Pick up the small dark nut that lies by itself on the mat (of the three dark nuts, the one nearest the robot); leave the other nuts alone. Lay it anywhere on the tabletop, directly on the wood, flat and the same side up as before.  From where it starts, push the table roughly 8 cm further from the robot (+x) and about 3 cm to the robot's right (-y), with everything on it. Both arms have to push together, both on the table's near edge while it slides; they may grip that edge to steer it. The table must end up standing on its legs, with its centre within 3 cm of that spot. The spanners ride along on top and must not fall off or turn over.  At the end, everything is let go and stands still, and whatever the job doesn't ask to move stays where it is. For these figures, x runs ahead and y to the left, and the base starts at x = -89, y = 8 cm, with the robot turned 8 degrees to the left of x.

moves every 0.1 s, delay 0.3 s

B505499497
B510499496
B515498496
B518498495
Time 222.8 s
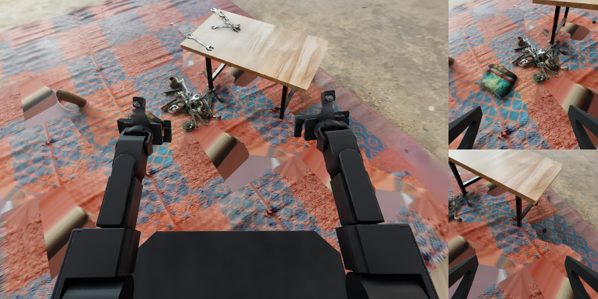C561 R571626351506551586599486502099e580606233 L441629348491553584599512503099e436606231

B520497495
B520497495
B520497495
B521497495
B521497495
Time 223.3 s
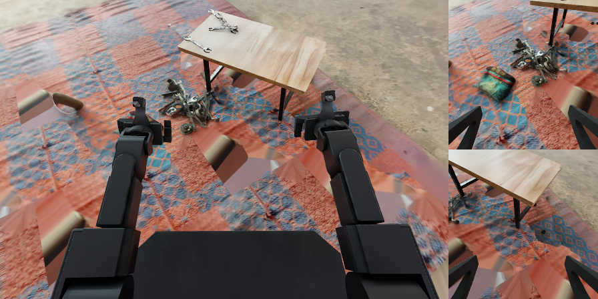C561 R571626351506551586599486502099e580606232 L441629348491553584599512503099e436606230

B521496495
B520496495
B520496494
B520497494
B520497494
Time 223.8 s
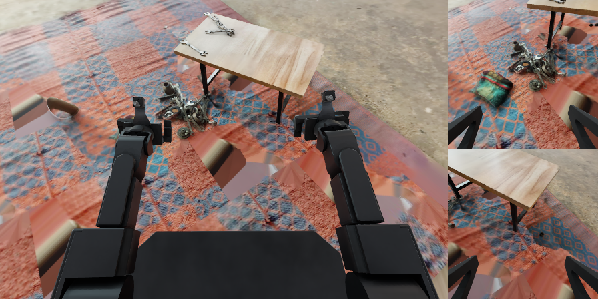C561 R571626351506551586599486502099e580606232 L441629348491553584599512503099e436606230

B520497495
B520497495
B521497495
B521497495
B521497495
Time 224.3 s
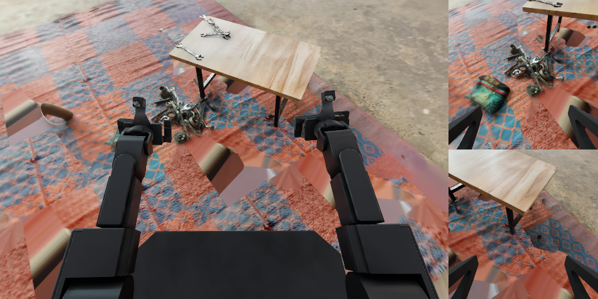C561 R571626351506551586599486502099e580606232 L441629348491553584599512503099e436606230

B521496495
B520496495
B520496495
B520497495
B520497494
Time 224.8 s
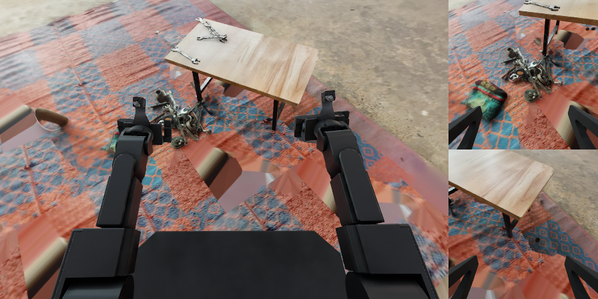C561 R571626351506551586599486502099e580606232 L441629348491553584599512503099e436606230

B520497494
B520497495
B520497495
B521497495
B521497495
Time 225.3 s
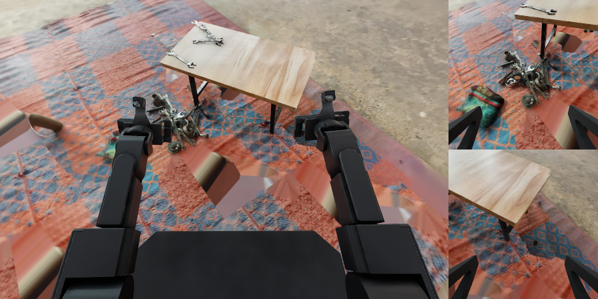C561 R571626351506551586599486502099e580606232 L441629348491553584599512503099e436606230

B521496495
B521496495
B520496495
B520497494
B520497495
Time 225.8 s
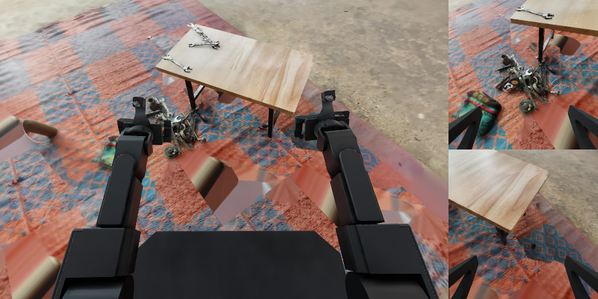C561 R571626351506551586599486502099e580606232 L441629348491553584599512503099e436606230

B520497495
B521497494
B521497495
B521497495
B521497495
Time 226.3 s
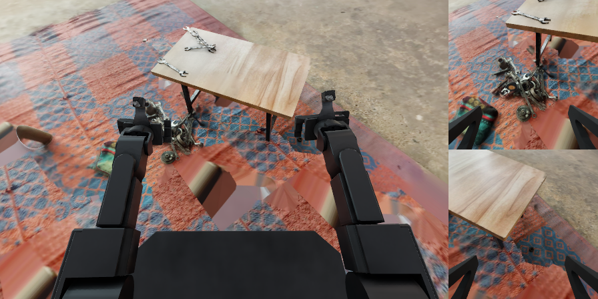C561 R571626351506551586599486502099e580606232 L441629348491553584599512503099e436606230

B520497495
B520496494
B520496494
B520496495
B521497495
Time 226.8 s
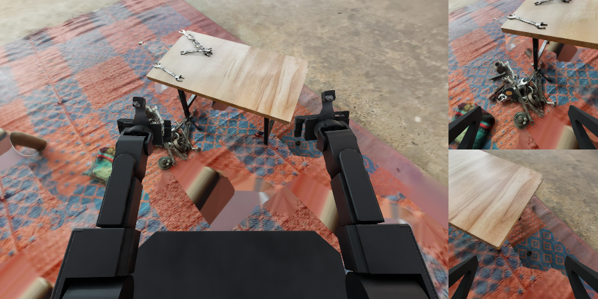C561 R571626351506551586599486502099e580606232 L441629348491553584599512503099e436606230

B521497495
B521497495
B521497495
B520497495
B520497495
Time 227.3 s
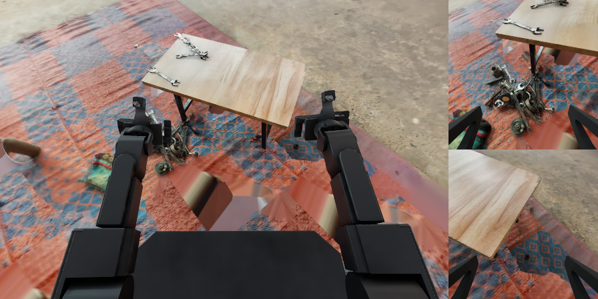C561 R571626351506551586599486502099e580606232 L441629348491553584599512503099e436606230

B520497495
B520497494
B520497494
B521497495
B521497495
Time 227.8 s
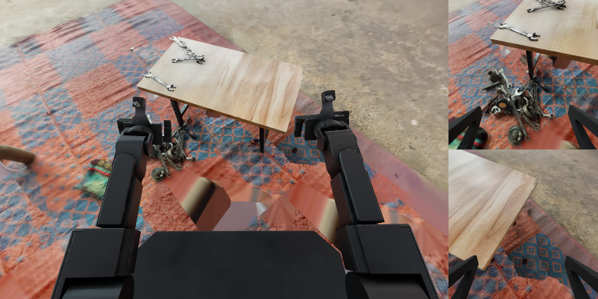C561 R571626351506551586599486502099e580606232 L441629348491553584599512503099e436606230

B521497495
B521496495
B520496495
B520496495
B520497494
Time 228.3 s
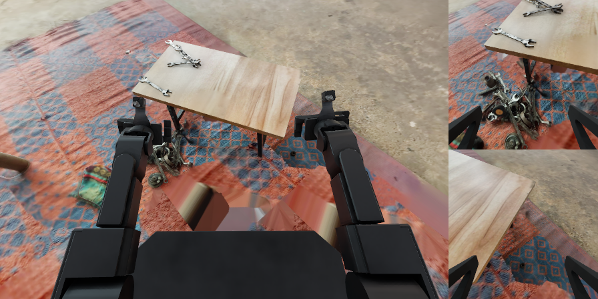C561 R571626351506551586599486502099e580606232 L441629348491553584599512503099e436606230

B520497494
B521497495
B521497495
B521497495
B521497495
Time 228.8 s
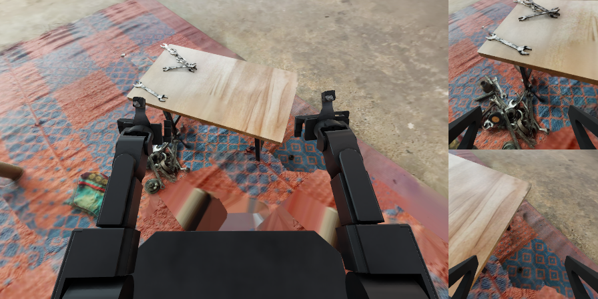C561 R571626351506551586599486502099e580606232 L441629348491553584599512503099e436606230

B520497495
B520497495
B520497495
B520497494
B521497495
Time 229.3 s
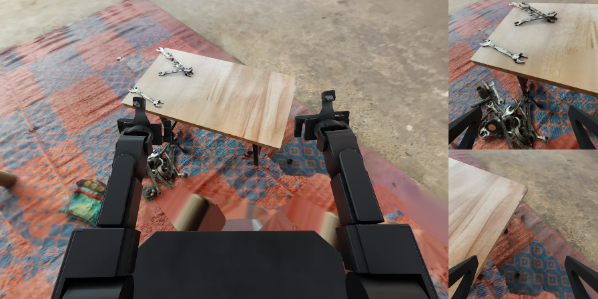C561 R571626351506551586599486502099e580606232 L441629348491553584599512503099e436606230

B521497495
B521497495
B521497495
B521497494
B520497494
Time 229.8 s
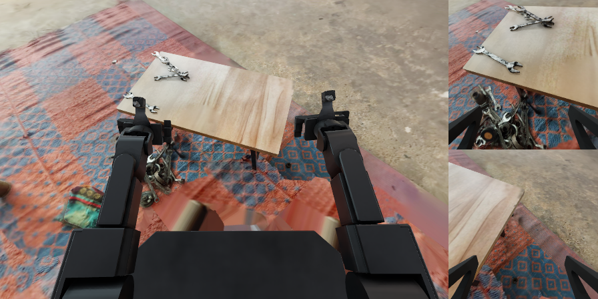C561 R571626351506551586599486502099e580606232 L441629348491553584599512503099e436606230

B520497495
B520497495
B520497495
B521496495
B521496495
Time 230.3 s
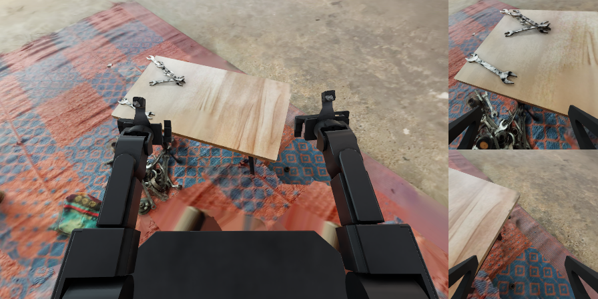C561 R571626351506551586599486502099e580606232 L441629348491553584599512503099e436606230

B521497495
B521497495
B516498496
B511498497
B506498499
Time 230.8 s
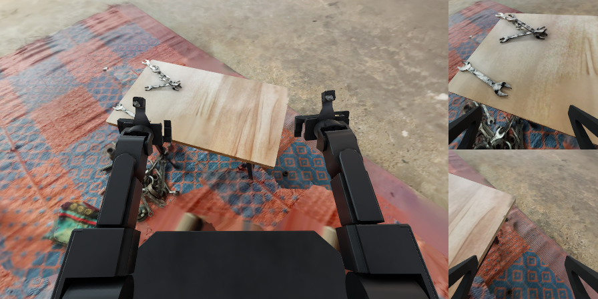C561 R571626351506551586599486502099e580606232 L441629348491553584599512503099e436606230

hold
hold
hold
R500512498498501501500
R501523496496501501500
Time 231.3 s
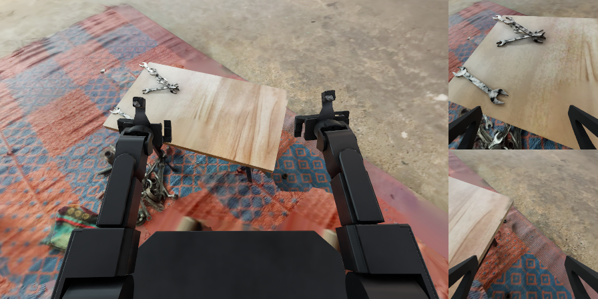C561 R571626351506551586599486502099e580606232 L441629348491553584599512503099e436606230

R501536493493502502490
R501546491490503503490
R499548490490502503495
R498547491490502504493
R498547490490503504493
R498546490491503504500
R496545492491503504493
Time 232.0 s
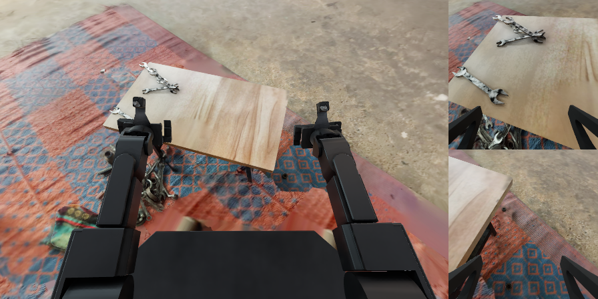C561 R572641348507560580599488501086e579606233 L441629348491553584599512503099e436606230

R497544493491503504493
R496542494491503504500
R496542492491503504493
R495544492491503504493
R495543491491503504500
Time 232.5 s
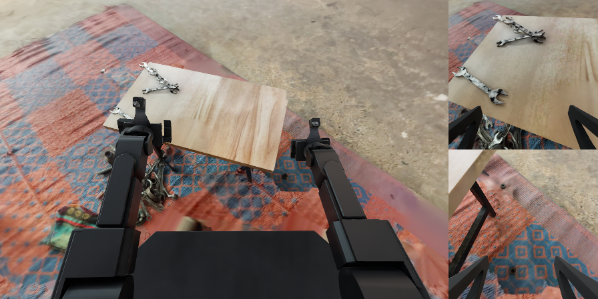C561 R572660344507570571600492498075e577606235 L441629348491553584599512503099e436606230

R494543491490503504493
R494543490490503504493
R494541491491503504500
R493543489491503503493
R493545488490503504493
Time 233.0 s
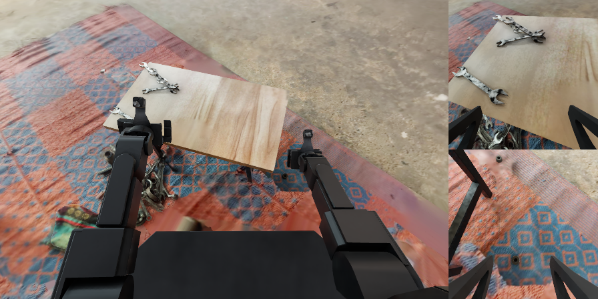C561 R572676341507578563600495496063e576605242 L441629348491553584599512503099e436606230

R491543487489503504500
R492540486490503503500
R491537486491502504500
R490531484490502504500
R492525487496501502500e498475557 L500498502
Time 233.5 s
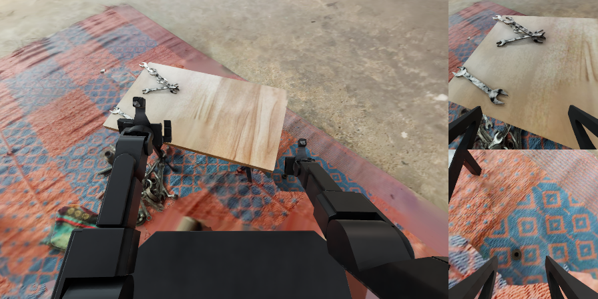C561 R572692340507584554600497492054e574601255 L441629348491553584599512503099e436606230

R493526491497501502500e498486543 L501499502
R495521490495499500500e498496525
R496517492496499500500 L501496502
R495519489 L501495502
R495517491 L501495503
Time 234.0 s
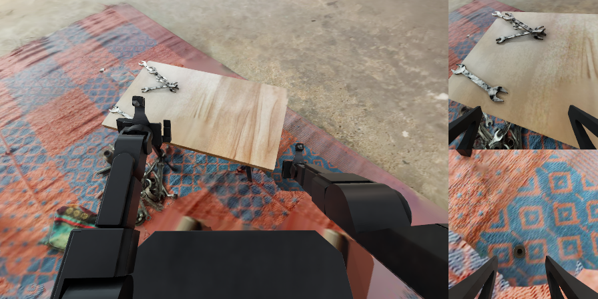C561 R571698338506587549599500489054e574594270 L441628347491555583599512503099e435606230

R495515492 L501494503
R495515492 L501493503
R495515493 L501492503
R495514495 L501491504503500500500
R497513497 L501491504503500500500
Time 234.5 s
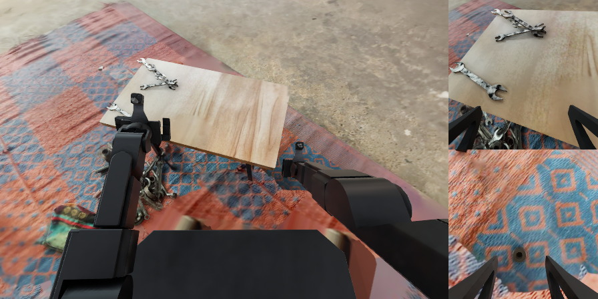C561 R571698338506588548599500489054e574593272 L441626347490556583599512503099e435606230

R499512498 L501491504503501500500
R500510498 L501492504503501500500
R500506499 L501492503
R500503500 L502491503
L502490503
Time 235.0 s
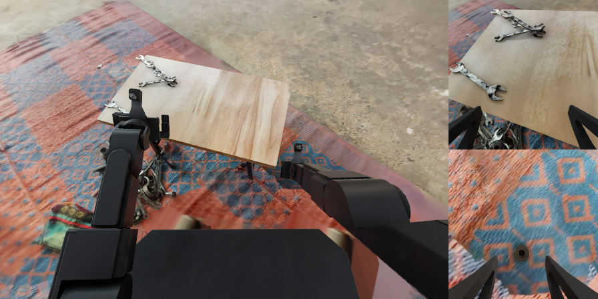C561 R570699337505588547599500490054e574593271 L441622347491555583599513503099e435605231

R500500502 L502490503
R500499503 L502491503
R500500502 L501493502
L501497501
R500500502 L501498501
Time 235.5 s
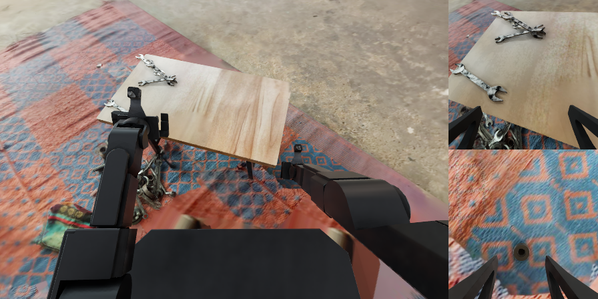C561 R570700336505588546599500490054e574593271 L441620348491555583599513503099e435605231

R500499503 L501498500
R500499503 L500498501
L500498501
R500500502
R500499502
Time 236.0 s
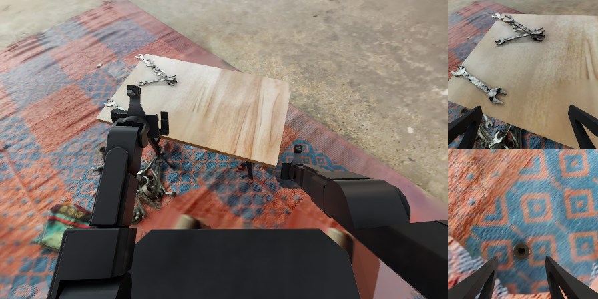C561 R570700335505589546599500490054e574593271 L441619348491554584599512503099e435605231

R500499503
R500499503
R500501504501500500494
R500506504501500500494
R500507503
R500511502
R500510501 L500504499
R500509503 L500502500
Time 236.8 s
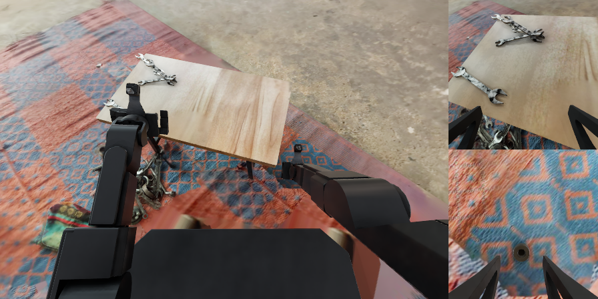C561 R570700336505588547599500490048e574593271 L441617348491554584599512503099e435605232

R500508503 L501503500
R500508503500500500494
R500509502500500500494
R500510501
R500510500
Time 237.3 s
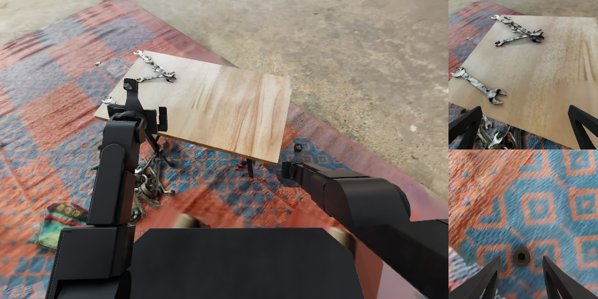C561 R570699337505588547599500490046e574593272 L442614348491554584599512503099e434605232

R500509501
R500506501500500500468
R500503501500500500468
R500501501500500500482
R500501500500500500489
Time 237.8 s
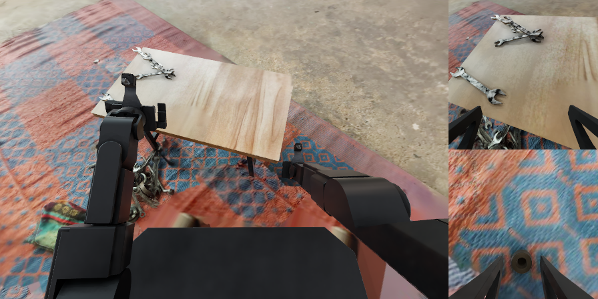C561 R570699337505588547599500490035e574592272 L442611348491554584599512502099e434605233

R500501500500500500489
R500501500500500500489
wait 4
R500492502502500500490 L499501498501501503500
R500482504503500499490 L499503497503503506500
R502470503508500499490 L499506493504505510500
R503459506509500499490 L499512489503506512500
R507454516510500499490 L503515488501506510500
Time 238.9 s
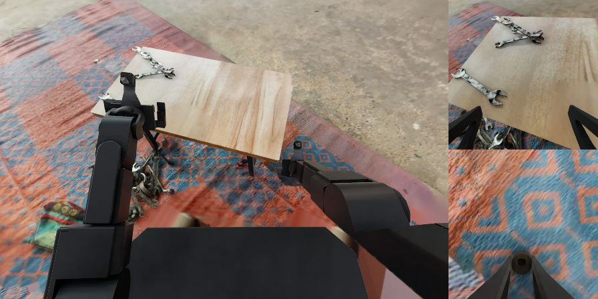C561 R569698338505589545600500490022e574595268 L441609349491551585599514502099e433605233

R508452517509500499490 L502514489501506510492
R510453509506501499490 L502511490503507512492
R513460501506501498490 L501513489502506511500
R516464495505501498490 L502515489502506510500
R518460496504501498490 L503514490503506511500
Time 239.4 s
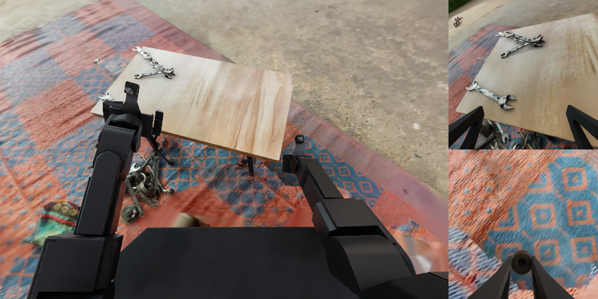C561 R566682338503587550600502491022e574604246 L439610346490542590594533495093e427603228

R519459501505501497490 L501517490501505510500
R516458502505501497490 L501520490500506510493
R513458500503500497490 L500520490501506512493
R512461498503499498490 L499522490500505511500
R510460500504498497490 L499527490499505510500
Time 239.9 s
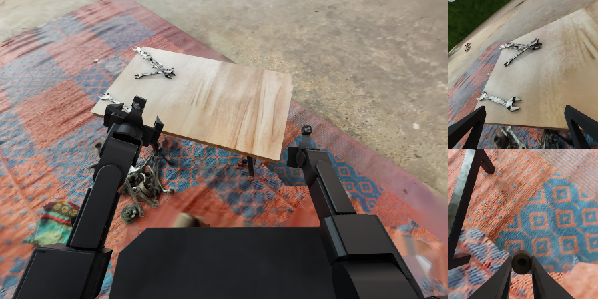C561 R566664337502585552600502492022e575606236 L440610343494530595585552490088e421601223

R506460499503498497490 L498529491499505511500
R503463500503497497490 L496531490498504511500
R498463501502495498490 L497531490498504511493
R497463500501495497490 L497531491499505512493
R497462503503495497490 L497531491499504511500
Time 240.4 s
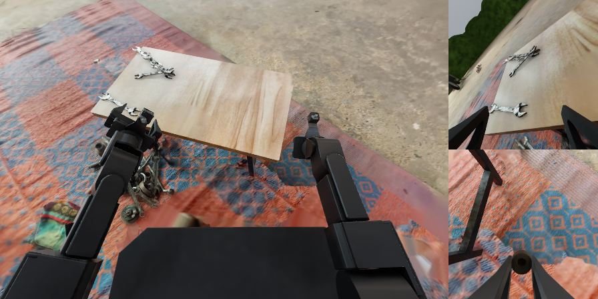C561 R564647336501585553600502495022e576606234 L440610341498520598572568488083e416599221

R495462504503495498490 L495532491498504511500
R494459505502494498490 L497533491499505512500
R494459508503495498490 L496532492498504511500
R489462507503494498490 L496533491498504511493
R484466503502493498490 L497531491500505513493
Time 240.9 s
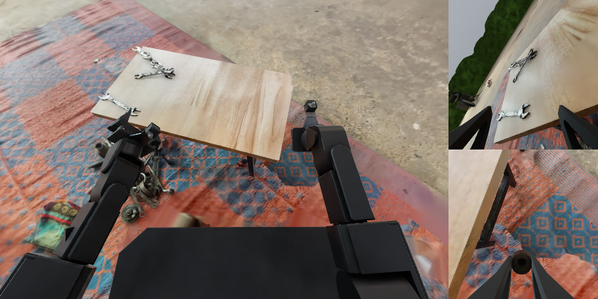C561 R558634335496587549600502505022e577606235 L441613340505511599556582489076e413597220

R482470503502494499490 L495533492498504511500
R476476503502494500490 L495534492497504511500
R468482501502493500490 L496531493499505513500
R465486499502494500490 L496530494499504511500
R465490498501494500490 L495532494499504511493
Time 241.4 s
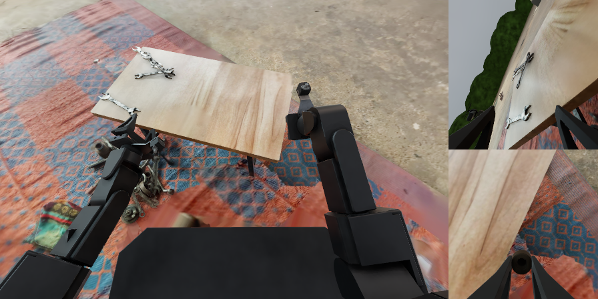C561 R551623336493588547599500514022e576605241 L441617339511506599541591490069e411596221

R466492499501494500490 L496529496500505513493
R468494499501495500490e493499510 L494528497499504511500
R472501498500496500490e495499508 L494527497500504511500
R479506499500496499490 L495527497500504511500
R483511499499497500490 L495528497498503509500
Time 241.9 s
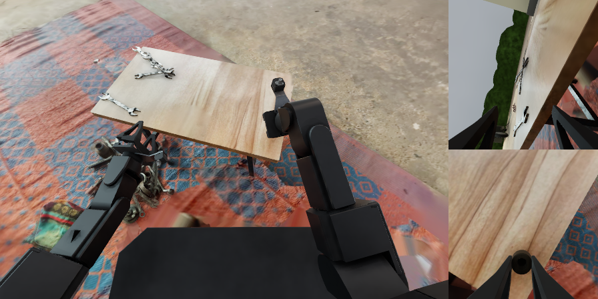C561 R531619335488588546597500525022e569605245 L442623337521502598521598494062e409595222

R485509499 L495525496498502508500
R492506499 L495521496497501506500
R496507500499499499490e506499505 L496521496497501505495
R498510500e509498505 L496519497498501505495
R500510501 L495521497497501505500
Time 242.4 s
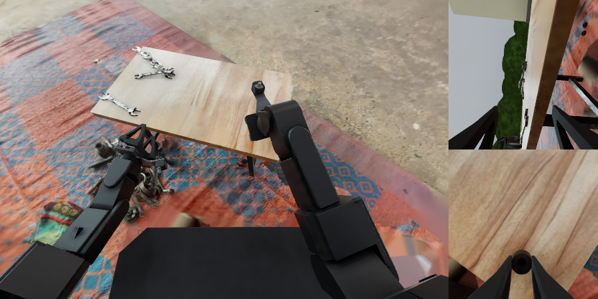C561 R523621334485588545595500531022e566605247 L442626337526500597509600498062e408594225

R508512501 L496520496497501505500
R508512501 L496519496498501505500
R507512500 L496519496498501505500
R507511500e512499502 L496520497497501504500
R507509499e512499502 L496519496497500503500
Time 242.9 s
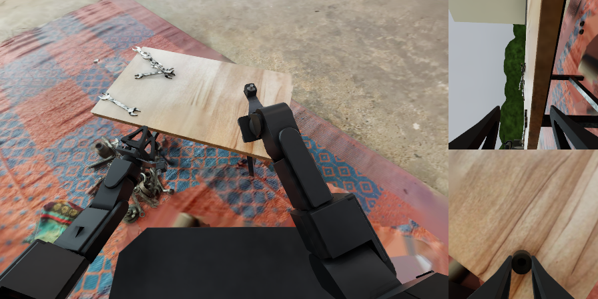C561 R519623335484588545595501532022e566605249 L442627337528499596504600500057e408594226

R510506500 L495517497496499503500
R510503502 L496517496496500502500
R509503501 L497515496497500502500
R510503501 L497515496497500502500
R509503501 L497515496497500502500
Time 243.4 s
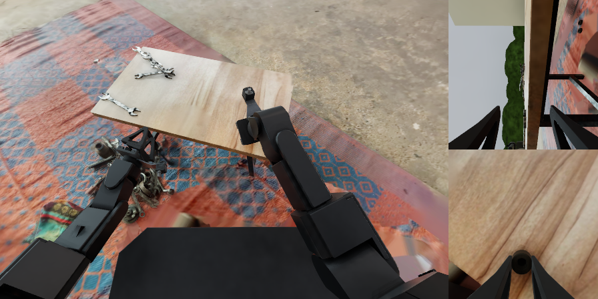C561 R518626334484588544595501532022e567604249 L442628337529499596501600500057e408594226

R509503501 L497515496497500502500
R510503501 L497515496497500502500
R510503501 L497515496497500502500
R509503501 L497515496497500502500
R509503501 L497516496497500502500
R509503501 L497513497497499501500
R510503501 L498508499
R509503501 L500506498
R507503501 L500505498
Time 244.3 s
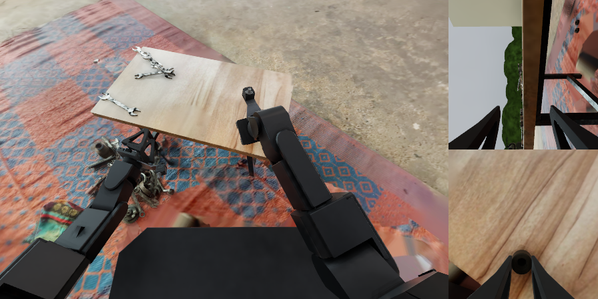C561 R518626334484588544595501532022e567604249 L441630336530501596500600499057e408594226

R506502501 L500505498
R506502501 L500505499
R506502501 L500505498
R506502501 L500505498
R506502500 L500505498
R505502500 L500505498
R502502500 L500505498
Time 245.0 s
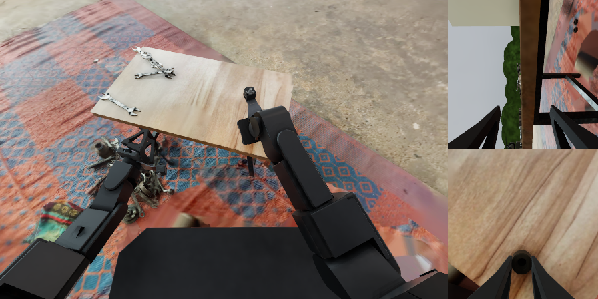C561 R519626335485588544595501532022e568604249 L441630336529501596500600499057e408594226

R501502500 L500505498
R502502500 L500505499
R501501500 L500504500
L500503499
L500503499
L500502499
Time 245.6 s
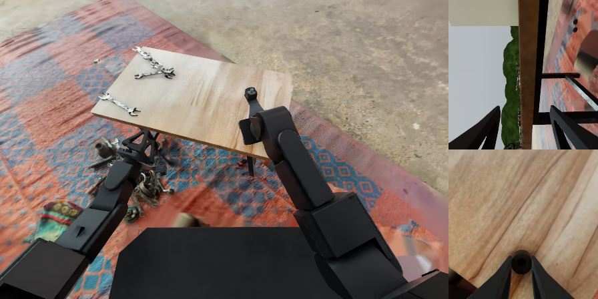C561 R520626335485588544595500531022e568604249 L441631336529502596500600498057e408594226

L500502499
L501502500
hold
L501502499
L500503499
L500502499
L501502500
L501502499
R501501500500500500523 L501502499
R501501500500500500523 L501502500
R501501500500500500516
L500502499
L500503499
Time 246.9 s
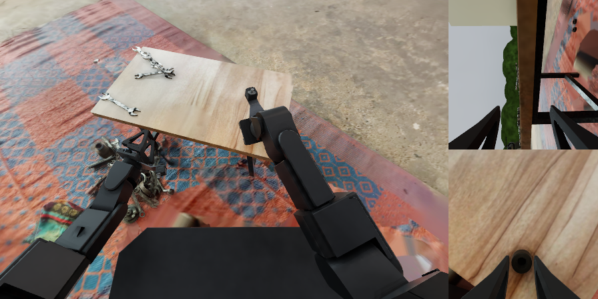C561 R520626335485588544595500531034e569604249 L441631336529502596500600498057e408594226

L501502499
L501502500
R499490496501499499500 L500502500
R497480492502499499500 L500502499
R494477491509495494500 L500503499
R491482488514492490500 L501502499
R490493484513490489500 L500502500
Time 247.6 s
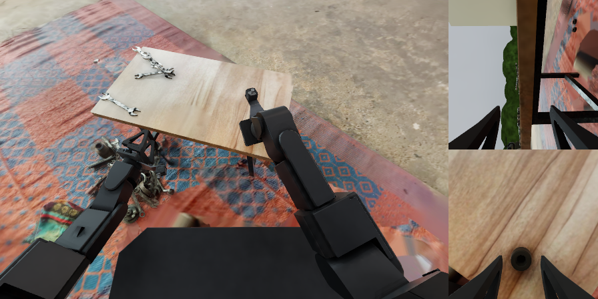C561 R521625333486589543595499532043e569604249 L441631336529502596500600498057e408594226

R491501480512490489500 L500502500
R492502482512491488500 L501502499
R491501483512491488500 L500503499
R490500483512490489500 L501502499
R491501482512490489500 L501502500
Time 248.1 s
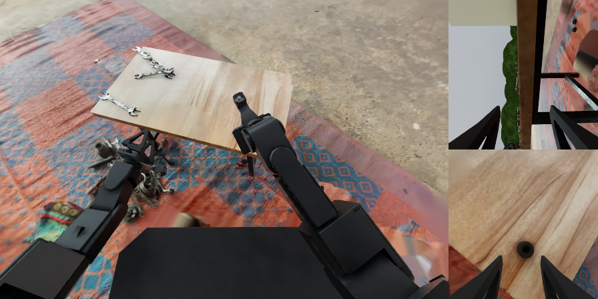C561 R518620330496579561588474540043e572604246 L441631336529502596500600498057e408594226

R492501482512491489505 L501502500
R490502481511491489505 L500502499
R490502482511491489500 L500502499
R491503483512491489500 L501502499
R492505484511491488500
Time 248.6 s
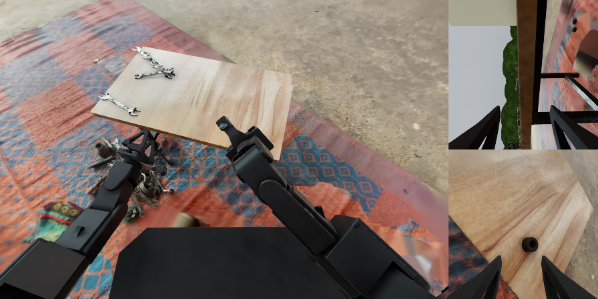C561 R515621325502562578570443543047e578604242 L441631336529502596500600498057e408594226

R492510484510491488500
R494512486510491488500
R495516485509491487500
R496516487510492486505
R495517488510492486505
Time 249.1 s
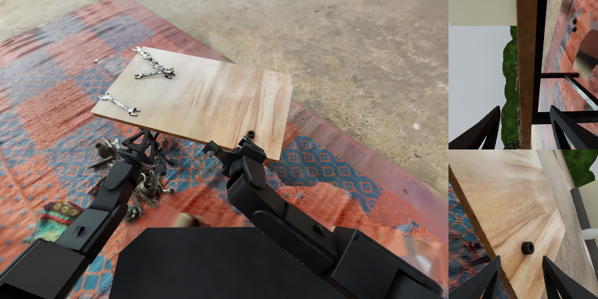C561 R512619321499543590552423537047e581604241 L441631336529502596500600498057e408594226

R494518489510491487500
R496518490510492487500
R497519492510492486500
R496519494510491486500
R497519498511492486500 L501501505
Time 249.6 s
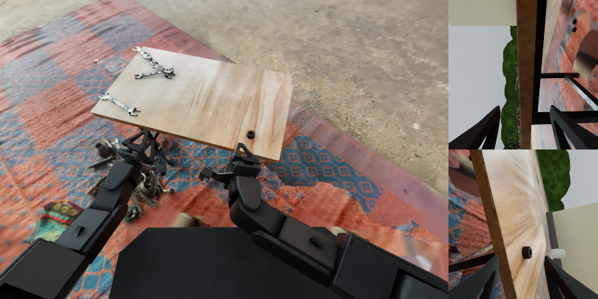C561 R509623317493522597528407523051e584603241 L441631336529502596500600498057e408594226

R497517503512492486500 L502502510
R495514512508494490500 L503502516
R495511517504497494500 L506501519
R493504517503498497500 L507501516
R490500510503498499500 L505503509
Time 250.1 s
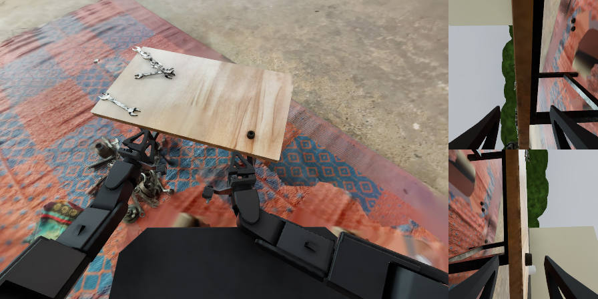C561 R508630317482505598505400506052e585602244 L441632338529503596499600497057e408594228

R488499506 L503503506
R486499506 L503503506
R487497507 L503501507
R488496508 L503500507
R488497507 L503501506
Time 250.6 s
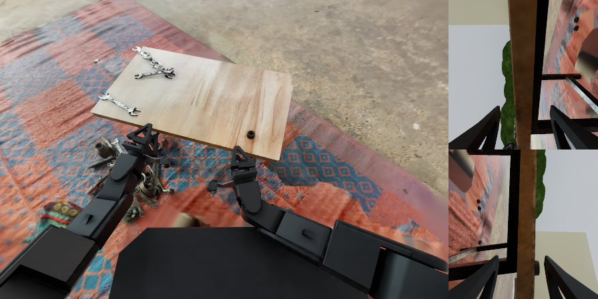C561 R509633323480503598499400503052e584601249 L442632343529503596499600497057e411595233

R489498507 L504501506
R489497507 L504501505
R490497505 L503501504
R491496503 L502501502
R492497501 L502501502
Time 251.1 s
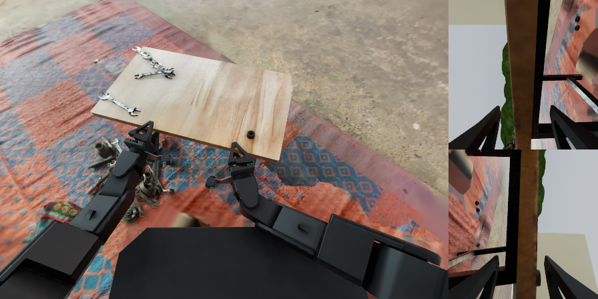C561 R507633327479502598498400502052e582601251 L443632345528503596499600497057e412595235

R492497501 L502500502
R492497501 L502500502
R492497501 L503500502
R492496501 L503499502
R493497500 L502500502
R496499500 L502499502
R497499500 L502500502
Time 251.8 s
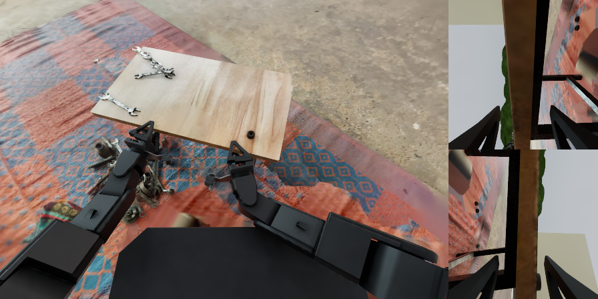C561 R507633328480502598499400502052e581601252 L443633346528503596499600497057e412595235

R498499500 L502499502
R498499500 L502500502
R498499500 L502499502
R497499500 L502500502
R497499500 L502499502
R497499500 L502499502
R498499500 L502499502
R498499500 L503499502
R498499500 L502499502
L502499502
R500500500500500500486 L502498502501501500482
R501500500500500500486 L501498501501501500482
R501500500500500500467 L500499502501500500466
R500500500500500500475 L500499502500500500475
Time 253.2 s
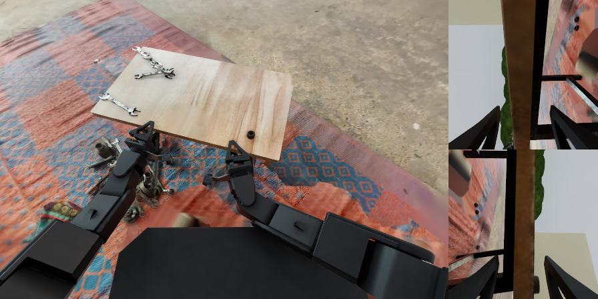C561 R506632328479502598499400502048e580601252 L443633346529503596499600497052e412595235

R500499500500500501488 L500500502500500500488
R501501500499500500493 L500502501499500500494
R501501500499500500493 L500502501499500500494
R501501500499500500493 L501501502499500500494
R502501503 L501501504499500500504
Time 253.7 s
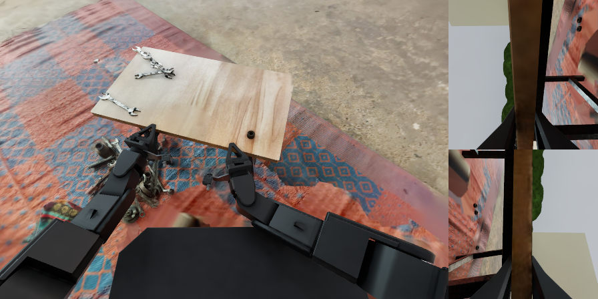C561 R506632328479501598500400502019e580601252 L443632346529501596500600499019e412595236

R502501505 L502501507
R503501510 L504501512
R505501515 L504502516
R507501518 L506502518
R508501519 L507502519
R508502518 L507502518
R508502518 L508502518
R509502518 L508502518
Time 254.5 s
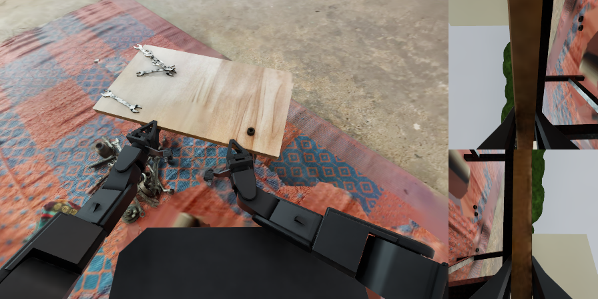C561 R506632332478502598501400502019e580600255 L444632351529502596500600499019e413595240

R509502519 L508502518
R509502519 L508502518
R509502519 L508502518
R510502519 L509503518
R510502517 L509502516
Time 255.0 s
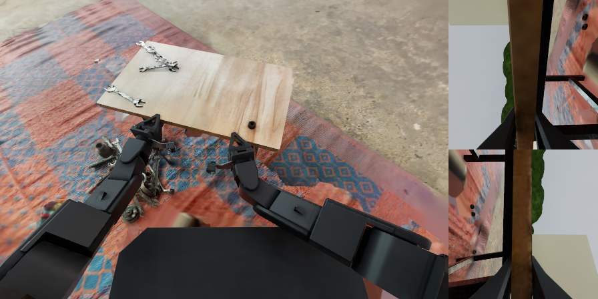C561 R507632338478502597501400502019e580599258 L445632357529501596499600499019e416595245

R509502513 L508503512
R508502511 L508503510
R508502512 L508503511
R509502513 L508502512
R509502512 L508503510
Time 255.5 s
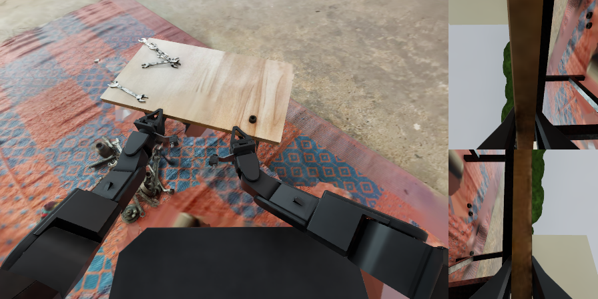C561 R509632343477502597500400502019e579598261 L446632362529501596500600499019e419595251

R508502511 L508503509
R508502511 L507503510
R508502510 L507503508
R507502507 L507503506
R507502505500502499537 L507503503499501500538
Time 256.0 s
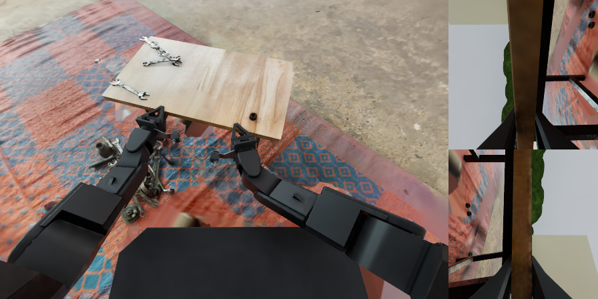C561 R509632346477502597500400502019e578597262 L447632365529501596500600499019e420594254

R507502505500502499537 L506503503499501500538
R504502503500501499525 L505501502500501500526
R502502500500501500506 L502500502500500501506
R502502500 L502499502
R501502500 L502498502
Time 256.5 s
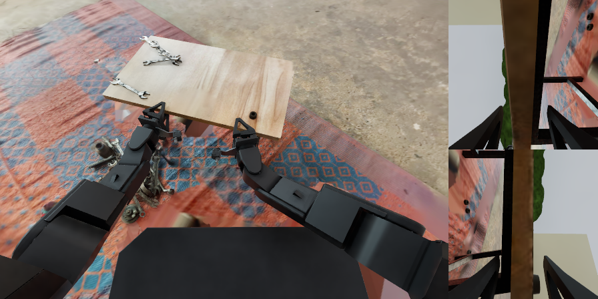C561 R511632348479502598500400502052e578597263 L449633366529502596500600498053e422594256

L502497502
L502497502
L502497502
L502497502
R499502499 L502497502
L502497502
L502498502
L501499501
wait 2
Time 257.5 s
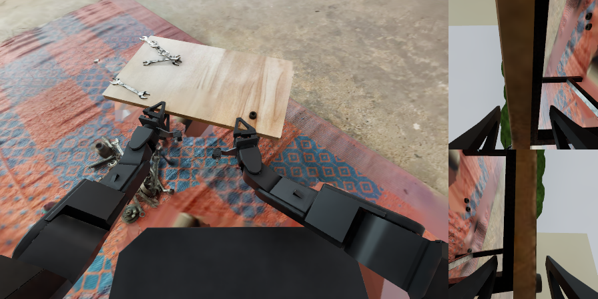C561 R511632349480502598500400502055e578597263 L449633367529503596499600497056e422594256

hold
R503500485500500500515 L497500485500500499514
R506500470500500500515 L492500471500500499514
R502499467500497500508 L493498468501501500508
R508496465499497499531 L490490470501501500532
R509486469501498499531 L494478474503501499531
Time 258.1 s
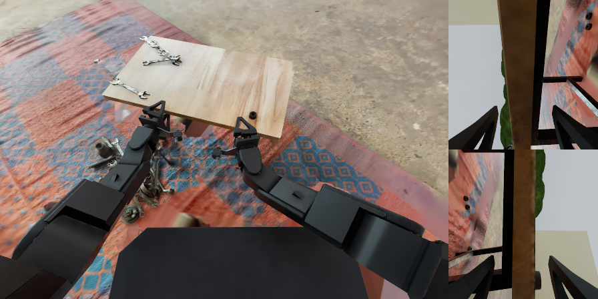C561 R511631346482501598501400501068e580597261 L449633363529503596499600497069e420594253

R505481469502497501517 L496470477505501498517
R501489479 L499481485503501498500
R501476483 L499468490
R503459485 L498451490
R502463487502497501500 L499453492505502499500
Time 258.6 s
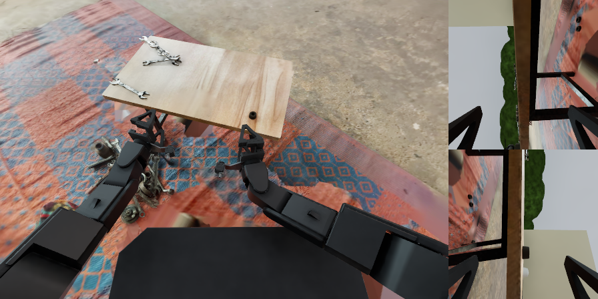C561 R514628333481502598501400503098e588598254 L445631350530504595498600496099e411594239

R499481491502497502500 L503473496504502499500
R500497494 L505491498
R501500495 L505492498
R501501495 L505493498
R501500495 L505494498
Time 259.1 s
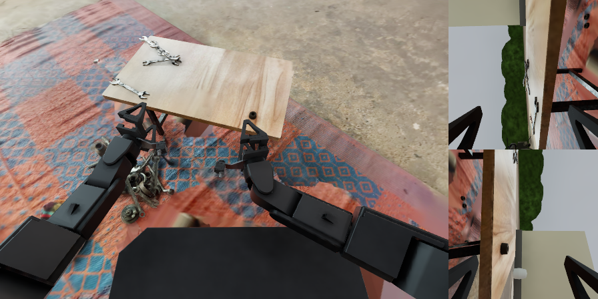C561 R515617331480502598501400502098e593596253 L442620348529504596497600496099e405591234

R501501495 L504494498
R501500495 L503496498
R501501495 L502499498
R501500495 L502499498
R501500495 L502499498
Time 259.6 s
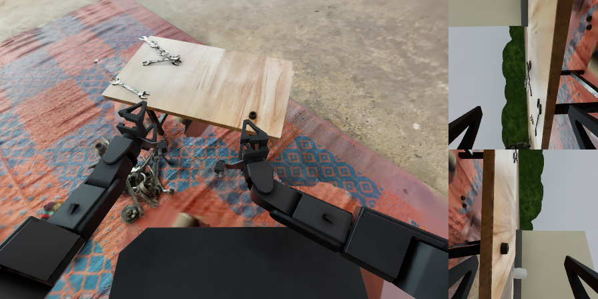C561 R515617331480502598501400502098e593596253 L443619348529503596498600497099e405591234

R501500495
R501501495
R501500495
R502500496
R502500496
R502500496
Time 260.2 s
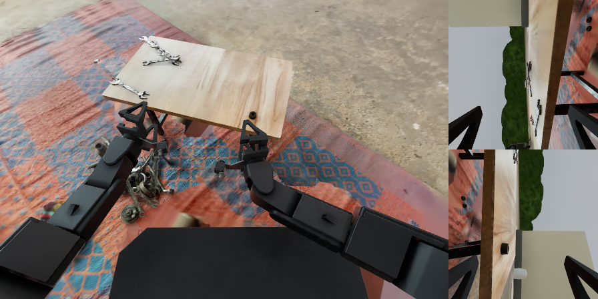C561 R515618330480502598501400502098e593596253 L444618348530503595498600497099e405591234

R502501496
R502501497
R501502498
R501501498
R501501498
R500501498
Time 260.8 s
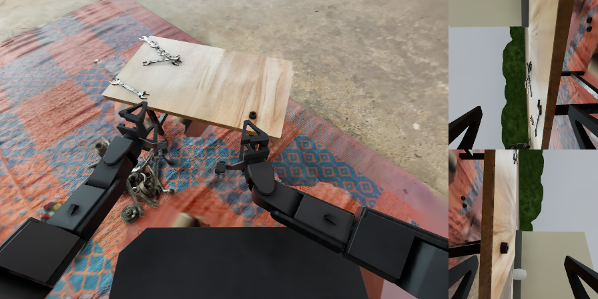C561 R515617330480502598500400502098e594596253 L444618348530503595499600497099e405591234

R500502498
R501502498
R500502498
R500502498
R500502498
R500502498
R500502498
R501502498
hold
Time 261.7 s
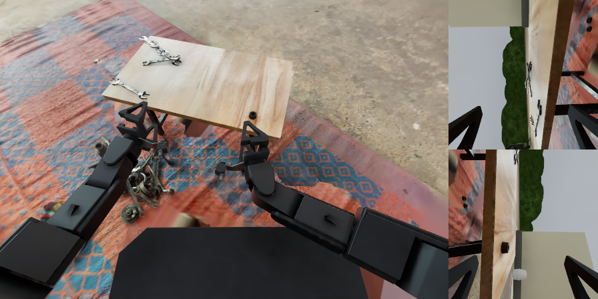C561 R515618330479502598500400502098e594596253 L444618348530503595499600497099e405591234

done
